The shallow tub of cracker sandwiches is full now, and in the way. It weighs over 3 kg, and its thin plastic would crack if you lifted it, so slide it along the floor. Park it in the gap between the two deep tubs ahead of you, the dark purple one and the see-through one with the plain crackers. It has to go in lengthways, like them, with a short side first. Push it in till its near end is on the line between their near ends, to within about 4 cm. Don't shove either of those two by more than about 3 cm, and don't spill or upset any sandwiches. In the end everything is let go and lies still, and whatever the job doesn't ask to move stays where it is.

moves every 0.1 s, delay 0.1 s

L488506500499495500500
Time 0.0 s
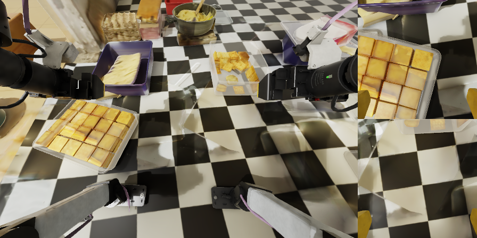C563 R567564302503586550600497498094 L430566307501589546600500497094

L475512500497490500500
L455522500496483500500
L440527502495477500500
L433531504495474499500
L432531506495473499500
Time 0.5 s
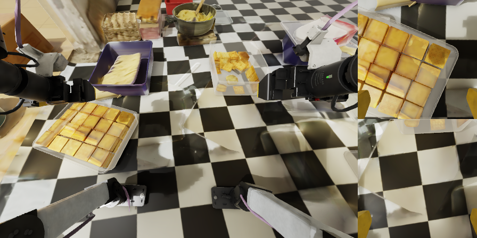C563 R567564302503586550600497498094 L416574306495592539599499515094

L431530506496473499500
L430530505496472499500
L429530504496472499500
L429530503496472499500
L428526504497471499500
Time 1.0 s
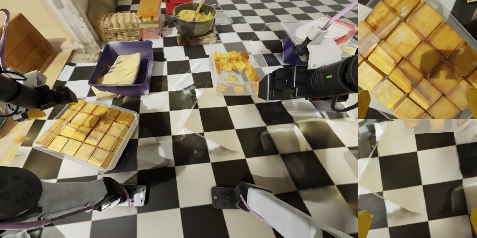C563 R567564302503586550600497498094 L390589306487596525587499549094

L427522505498471500500
L426522504499470500500
L427525502498470499500
L429526500498470498500
L430527499497470497500
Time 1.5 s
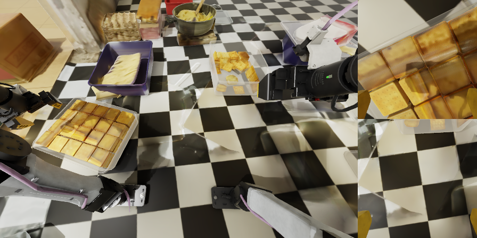C563 R567564302503586550600497498094 L362602308484598514563499577094

L441526496497472496500
L451526493497475495500
L469523490496480495500
L479519490497484495500
L491511491497490496500
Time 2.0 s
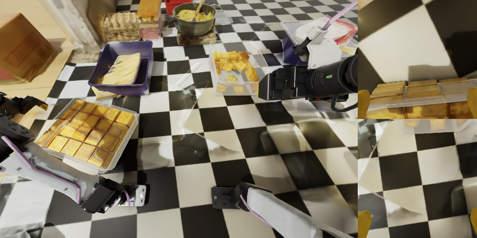C563 R567564302503586550600497498094 L340614310484599507538499593094

L496505492498494497500
L499501493498496498500
L498500494498497499500
L498500494498497499500
L498502494498498499500
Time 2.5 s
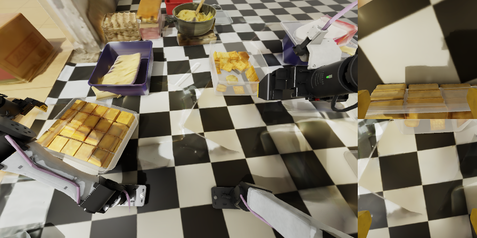C563 R567564302503586550600497498094 L338615309486599506533499595094

L498503494
L499503495
L499501497
hold
hold
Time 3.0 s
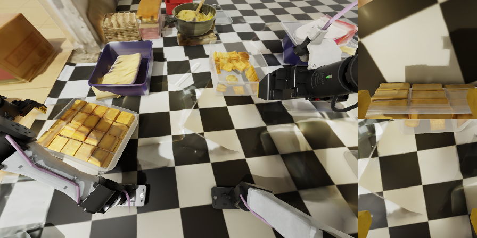C563 R567564302503586550600497498094 L338616308487599504531500595094

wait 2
L500511501500500498500
L500522501499500495500
L501538502498500492500
L501550502497500489500
L510546500497500488500
L517536499498500488500
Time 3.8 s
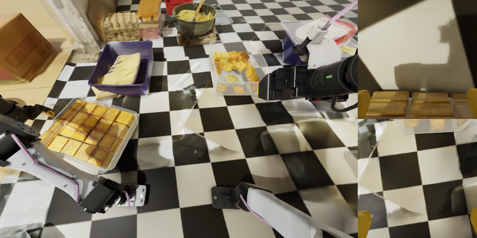C563 R567564302503586550600497498094 L338627307495600499531503595094

L528523495498499487500
L537519493498499486500
L541512491497498485500
L552506485495497480500
L559501479493496474500
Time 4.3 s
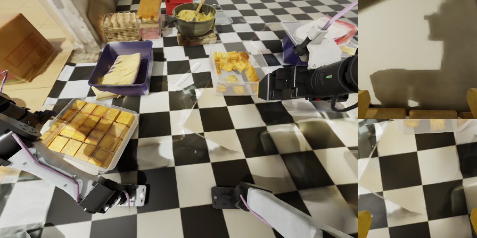C563 R567564302503586550600497498094 L340636306498600498529502596094

L565498476491494469500
L570494473490493466500
L575491471490492463500
L576489471490492464500
L576487472491492465500
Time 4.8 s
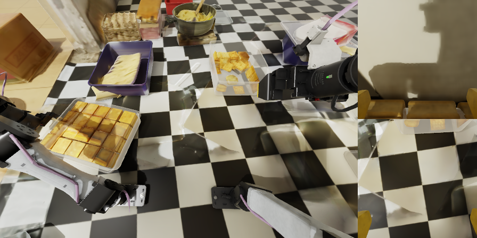C563 R567564302503586550600497498094 L346635302510599496526501597094

L576486472491491467500
L577482473491491468500
L576479475492492469500
L574477477493492471500
L573477478494492472500
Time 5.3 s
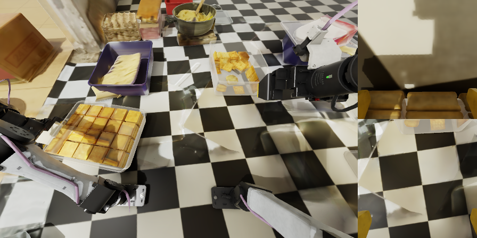C563 R567564302503586550600497498094 L356635296526596493519502598094

L572478479495492474500
L571479480495492475500
L569480482496493476500
L567480484497493478500
L565480485498493480500
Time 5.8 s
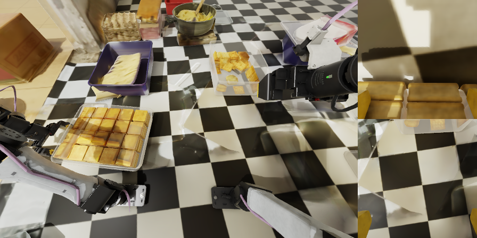C563 R567564302503586550600497498094 L369634290538592493511503599094

L564479486498493481500
L564480487498493482500
L563480488498494483500
L564481489499494483500
L565482490499494483500
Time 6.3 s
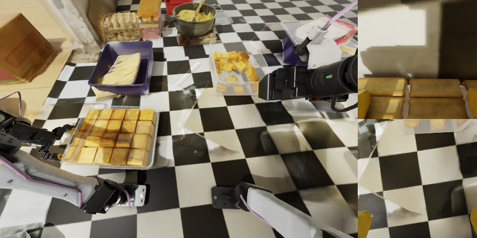C563 R567564302503586550600497498094 L380633285543590496504503600094

L566482491499495483500
L570482491498495483500
L573482492498495483500
L580483492499495483500
L585483491499495483500
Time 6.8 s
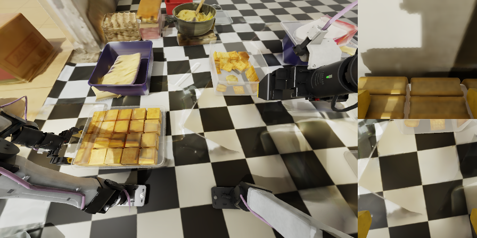C563 R567564302503586550600497498094 L391633282542591499497502600094

L593484492500495483500
L599484493500495483500
L603485495500495483500
L604486496500495482500
L603487497500494482500
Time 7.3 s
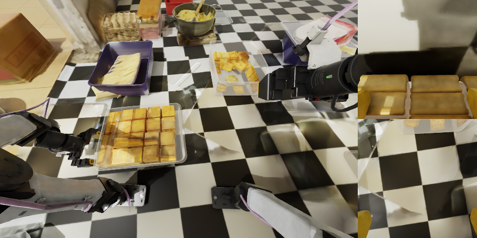C563 R567564302503586550600497498094 L414632281540592502492501600094

L600488498501492483500
L597488499501490483500
L595489500501489483500
L584489500500489482500
L574490501500489482500
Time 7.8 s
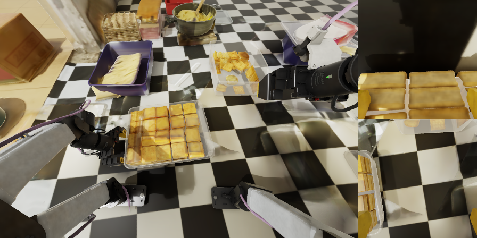C563 R567564302503586550600497498094 L442630282539592508487497599094

L557491501500490482500
L546491501500491484500
L534492501500493485500
L527492501500495486500
L521493501501496487500
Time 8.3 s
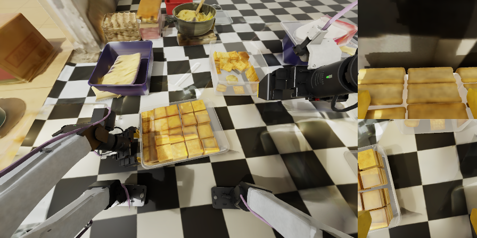C563 R567564302503586550600497498094 L456629282542590510480499598094

L520493502502497487500
L520493502502498487500
L520492502502498487500
L520492502502499487500
L520492502502499487500
R498504497499503500460 L509492500501499491500
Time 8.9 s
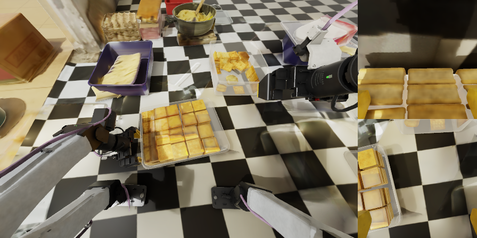C563 R567564302503586550600497498094 L456630282542590509479500598094

R496508494498506500460 L498492498499500495500
R493515489496512500460 L484480502498510500500
R490518485496516500460 L472468505498520505500
R490519482496520500460 L474463509499535508460
R493520482496523500474 L481466506498545509460
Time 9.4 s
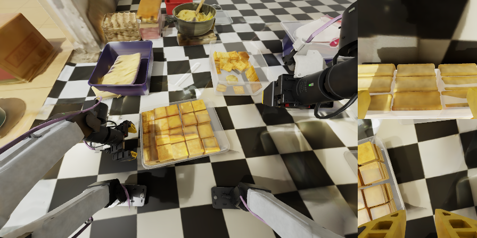C563 R563569298506589545600498491019 L449623288540591508484499599085

R495520483497524501491 L494475503497551510460
R495521483496525501500 L500480503497552510460
R495520483497525501500 L506485504499553510460
R494520482497525501500 L506487508500552509474
R494521480496525501500 L506491510502551509490
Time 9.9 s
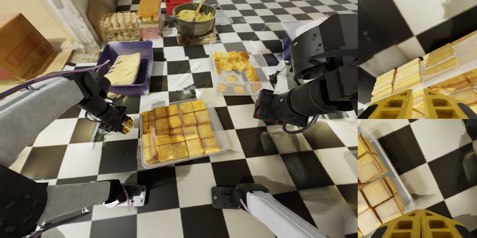C563 R558578292513592536595498469000 L447613298526596491541498591005

R494521480496525501500 L506493513503551509500
R495521479495525501500 L506495515504552508500
R495522477495525501500 L506496518505552507500
R495522476495525502500 L505498520506552506500
R495522475495525502500 L505499521507552505500
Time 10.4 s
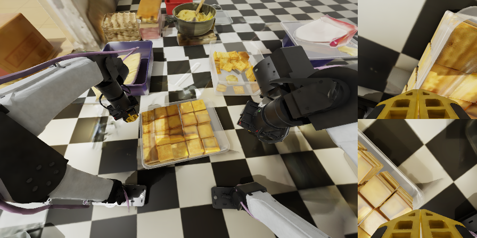C563 R552587286517595526585499447000 L450611307509599488586499551000

R495522476495525502500 L506500522508552504500
R494522476495524501500 L507501526510553502500
R494522476495524502500 L509501529511553501500
R494522476496524502500 L510501532511554499500
R493521477496524503500 L511500533512554498500
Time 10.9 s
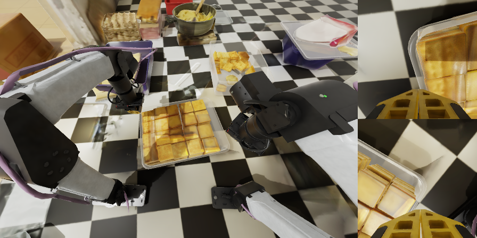C563 R548597279518597516569499427000 L452611317500600495600499494000

R491522477496524504500 L512500534512555496500
R490522478497524504500 L514500533511555494500
R490522479497523505500 L515500534511555493500
R489522479497523505500 L518502534510555491500
R489521479498523505500 L517503533509554489500
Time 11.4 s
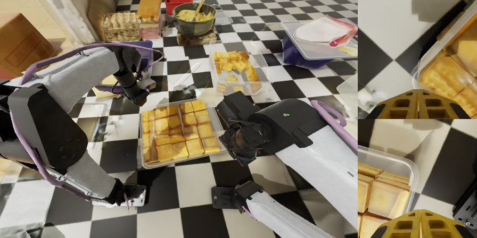C563 R543606272516598507548499412000 L455612328504600505577500437000

R490520480498521505500 L516503530507551488500
R491518482498520504500 L516504526506547488500
R494513486498517503500 L515503517505539489500
R496511488498514502500 L514503509503532490500
R499506491498509501500 L512501501501522491500
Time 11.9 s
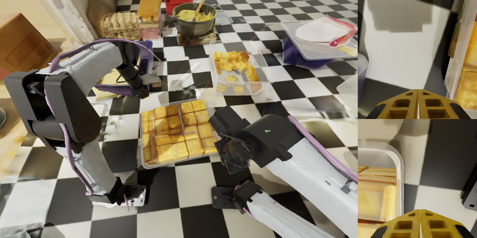C563 R538613267510599503529500404000 L458615341517598506535500406000

R501503492498506500500 L510499498500514493500
R503501493498503499500 L509498496500509494500
R504501492498502498500 L508497496500506495500
R504501492498501498500 L508497497500504495500
R504501492497501498500 L507498497499503495500
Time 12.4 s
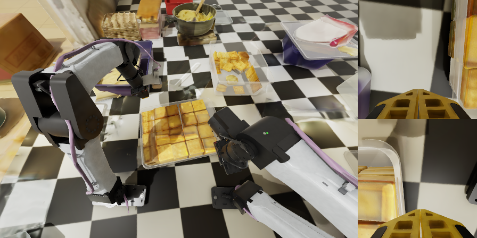C563 R537614267508600503523502403000 L459616341520598505522500403000

R505501493497501497500 L506498497499502495500
R505501494497500497500 L504498498499502497500
R504501494498500498500 L502499499
R503501496
R502500498
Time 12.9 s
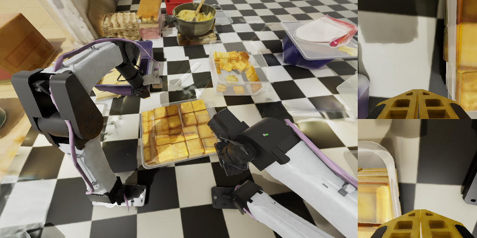C563 R538614265509600501522499403000 L461615341524597503520498402000

hold
hold
hold
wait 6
R500511501 L499511501
R500522501 L499522501
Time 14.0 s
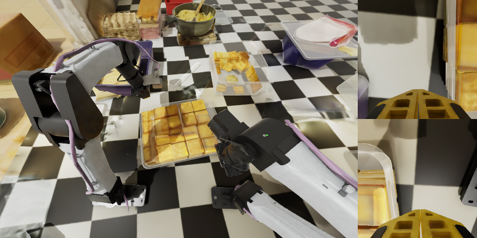C563 R538614265510600501522499403000 L461615340525597503519498402000

R499537501 L499538500
R497545504 L499551499
R493537514507500503500 L501547497498500500500
R489527523512500505500 L502538496497500499500
R484509536520500507500 L504523491493500498500
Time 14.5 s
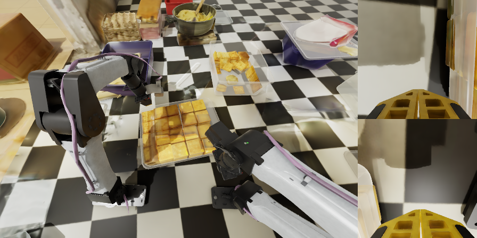C563 R540628263512599499522496403000 L460629338524597499520494402000

R483498542524500508500 L506514484489500497500
R486491545525499507500 L506510476486499496500
R487488551526497507500 L505506469484497496500
R494488559525492504500 L498503461486491496500
R500488566524486503500 L493502453487486497500
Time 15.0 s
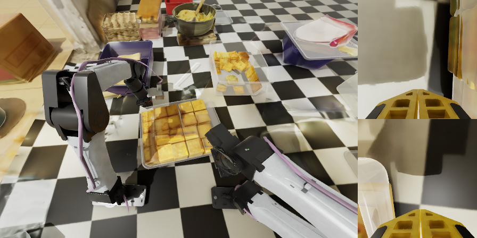C563 R538630267508599510523507403000 L461634338525597494520489403000

R503489571523481501500 L490501445487482497500
R504489572522478500500 L492494442488480497500
R501487573522475499500 L495491443490480497500
R500484576522474500500 L498492443490479497500
R497482579523474500500 L501493441490479497500
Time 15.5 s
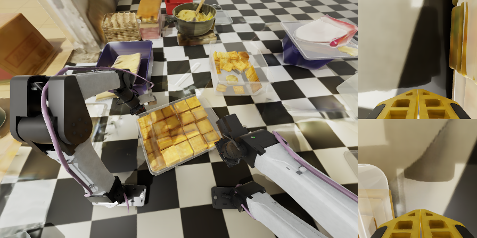C563 R545632277510598515543509410000 L452636327527596498542487410000

R495480583524473501500 L502495441489478497500
R491479584525473502500 L504496441490477496500
R488478585525472503500 L505497441490476496500
R484478586526472504500 L507497441490476496500
R482478585525472505500 L509499442490476495500
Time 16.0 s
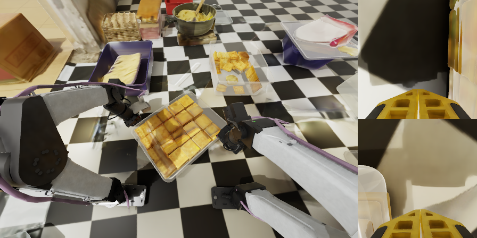C563 R550633288512598519565507424000 L448635314526596506562488422000

R477478584525471506500 L512500442490476495500
R474477583525471507500 L514501443490476494500
R469478581525470508500 L516502444490476493500
R466478579524470509500 L519502445491477493500
R462479576523470509500 L522503447491477493500
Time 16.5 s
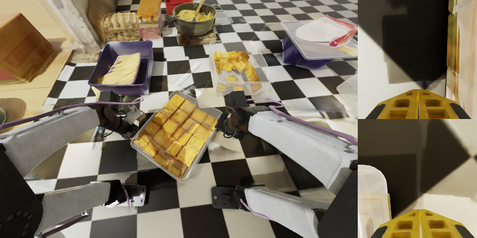C563 R551633306509595529586507449000 L446633299522597514584489446000

R459479572522470510500 L524504448492477493500
R455479569521470511500 L526504451492478492500
R451479566520469512500 L528505452492478491500
R448480560519471513500 L528505456492480490500
R446480554518472514500 L528505460493481490500
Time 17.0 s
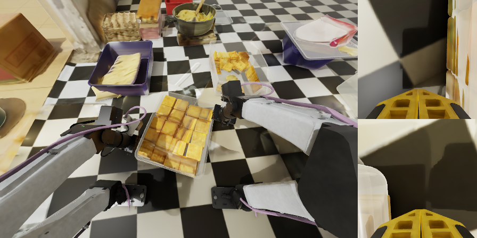C563 R548633321503593537597507475000 L450633286516597520596490472000

R447481545516475515500 L526505467494485490500
R449482538514478515500 L524504473495489491500
R453483530512482515500 L520503482496493491500
R456484524511485515500 L517503488497497491500
R458485521510488515500 L515503492498499491500
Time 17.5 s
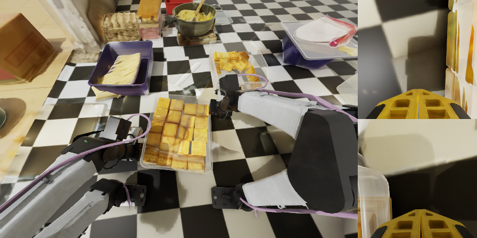C563 R544631330497590542599508491000 L453633278513597519599488489000

R460486519509489515500 L515503494499501492500
R460486519509489515500 L515503494499501492500
R460486519508489515500 L515503494499501492500
R460486519508489515500 L515503494499501492500
R460486519508490516500 L515503494499501492500
R460486518508490515500 L515502494500501492500
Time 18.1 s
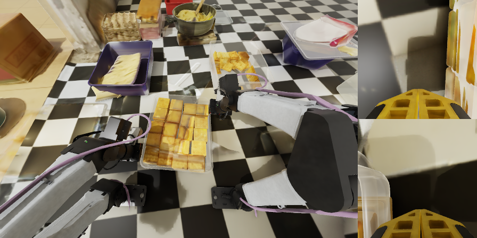C563 R543631330496590543599508493000 L453633277513597518599488491000

R461486518508490515500 L515502495500501492500
R461486518508490515500 L515502495500501492500
R461486518508490515500 L515502495500502492500
R461486518508490515500 L515502495500502492500
R469487515507491511500 L509500496500501496500
R477488512506493507500 L503498498500501501500
R491490507503495500500 L493492500501501507500
R505492502501498493500 L483485502502500514500
R515477493501499492500 L480465502504500512500
R524463487501500492500 L480449499505500510500
R527440482505500495500 L493446494506501506500
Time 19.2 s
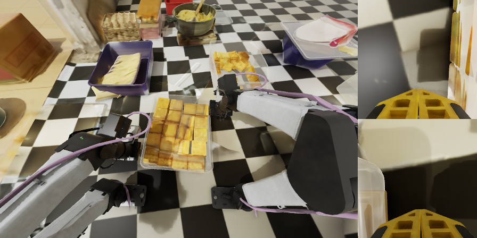C563 R545630327501592540600502495000 L451627278507598518599495490000

R527427480506499498500 L504453488504501505500
R526422476506498500540 L524471480501501505540
R522424473504497501540 L540481477502498504540
R519430470502495502540 L552489476505494503540
R516433468501495502540 L556494478508488502540
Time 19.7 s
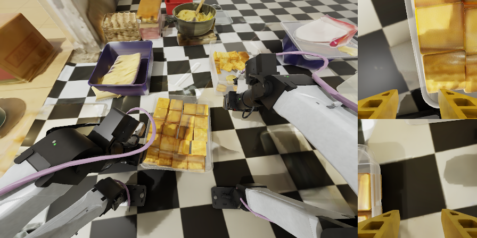C563 R556601319506588547600497493043 L462611272507597523598498478043

R513443471500495503540 L553499476511484500540
R509451474500494503529 L550501474514482498528
R503472483499495503513 L540507471517482495512
R499487492499495503505 L535511470519483492505
R496496498500496503500 L527521478519484491500
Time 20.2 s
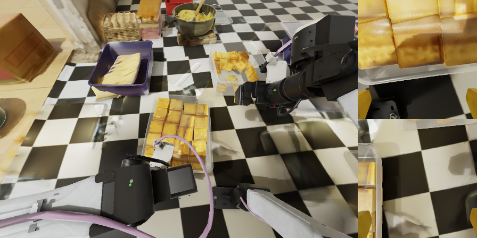C563 R562582309505587548600497494094 L482613257500596527597506477093

R497495503502497503500 L522531486518486491500
R498494507504498503500 L517539500517488492500
R498493508505498503500 L516542509515491492500
R498493508505498502500 L515526524515493491500
R499493508505499501500 L514511535515495491500
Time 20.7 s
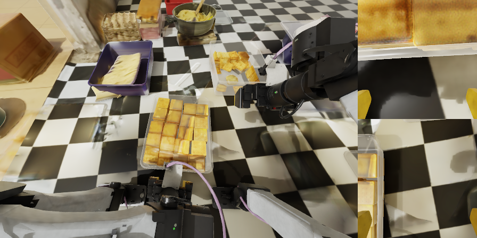C563 R561582307502589545600499497094 L490629249498591542599507488093

R500494507504499500500 L513495545515496491500
R500496505 L507490552515497494500
R501498503 L504491554513499497500
L504490561513497497500
L505488573515496497500
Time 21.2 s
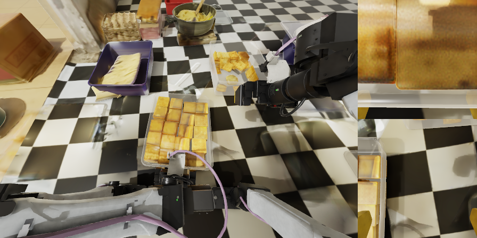C563 R561581309501588548600500498094 L495631258502589545600502492093

L506486578516496497500
L508485581517496497500
L512483582517496497500
L515481584517496496500
L516479585517496495500
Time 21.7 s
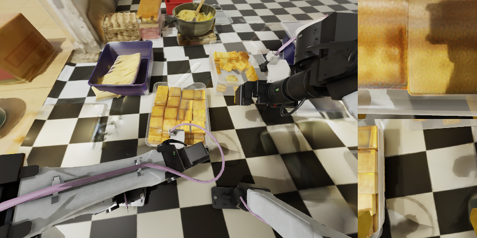C563 R561581309501587549600500498094 L495632279499590544600503497093

L516477586517496494500
L517475588518496493500
L516475589518497493500
L515475590519497493500
L514474592519497493500
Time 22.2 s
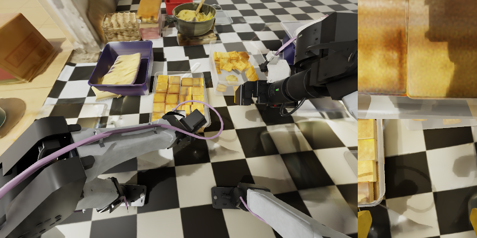C563 R561581309501587549600500498094 L497634304496590542600504500094

L514473593519497494500
L512472594519497494500
L510471595520497494500
L507471594519497495500
L505471593519497495500
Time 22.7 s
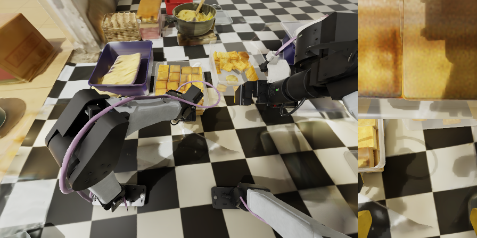C563 R561581309501587549600500498094 L499634327497590543600503502094

L503472593518497496500
L501471592518498496500
L499471584517498497500
L497472576517498497500
L497473562517498498500
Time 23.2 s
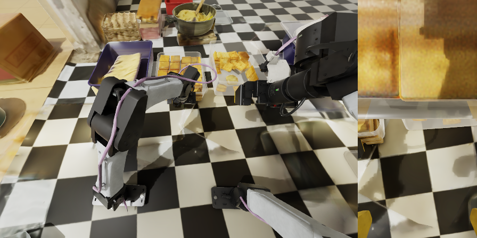C563 R561581309501587549600500498094 L501634351499589545600501502094

L497475552516498498500
L497476541515497499500
L497477535515497499500
L497477533515497498500
L497477534516497498500
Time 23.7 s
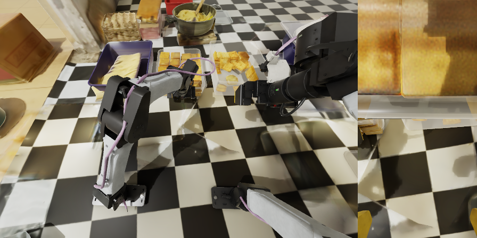C563 R561581309501587549600500498094 L501633358499589545600501502094

L497477534516497498500
L497477533516497498500
L498477533516497498500
L497477534516497498500
L498480523512498498500
L498483513509499499500
L494484497505499500500
L490483480500500500500
L473468470
L461449467502501499500
L452436468505501499500
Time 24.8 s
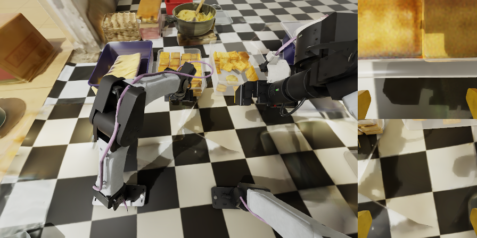C563 R561581309501587549600500498094 L496632351498591541600502501094

L448433471507501499500
L449439468506502500500
L450448465503503501500
L450452462501504502500
L449453461501504502500
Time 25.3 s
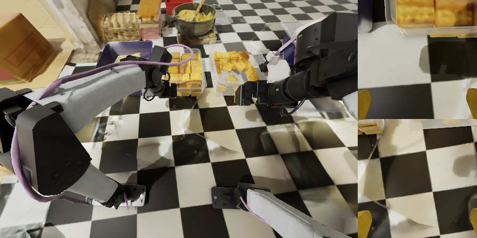C563 R561581309501587549600500498094 L476608339500589545600499502094

L449454459501504502500
L449455458500504503500
L455461461500505503500
L461467464499505503500
L472473472500505502500
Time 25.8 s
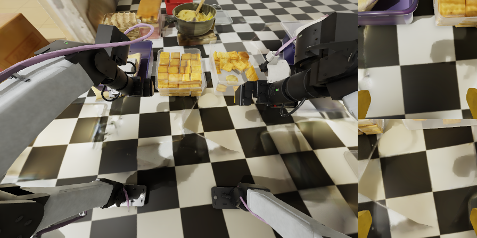C563 R561581309501587549600500498094 L455590326500589545600499502094

L480475480501505502500
L490481488502504501500
L497486494503504501500
L500490497504503501500
L500490499504502501500
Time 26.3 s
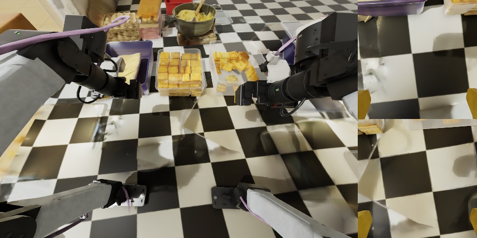C563 R561581309501587549600500498094 L448586320500591542600500499094

L499490500505501501500
L499489500505501501500
L499490501505500501500
L499493502504500501500
L500497503
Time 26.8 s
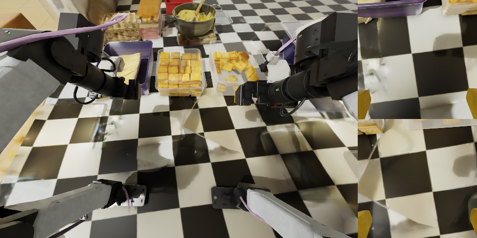C563 R561581309501587549600500498094 L448584319501590544600500497094

L500499504
L500499503
L500500502
hold
hold
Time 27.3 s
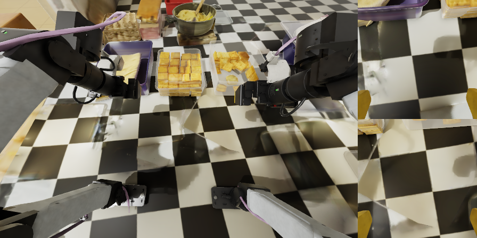C563 R561581309501587549600500498094 L448583320501589545600500497094

hold
hold
hold
hold
hold
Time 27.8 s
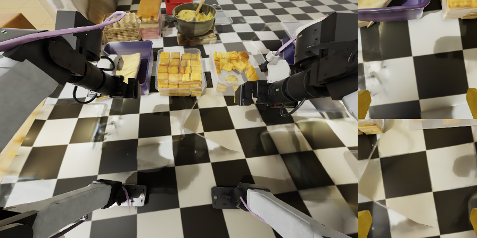C563 R561581309501587548600500498094 L448583320501589546600501498094

hold
hold
hold
hold
hold
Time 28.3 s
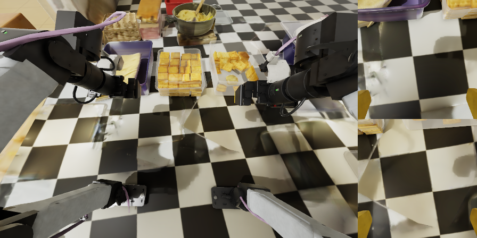C563 R561581309501587548600500498094 L448583320501589546600501498094

hold
hold
hold
hold
hold
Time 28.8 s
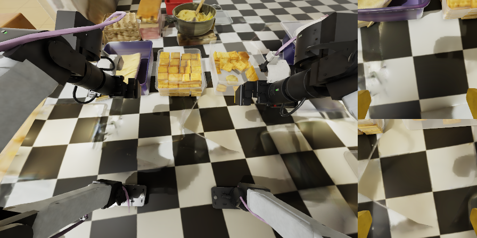C563 R561581309501587548600500498094 L448583320501589546600501498094

done
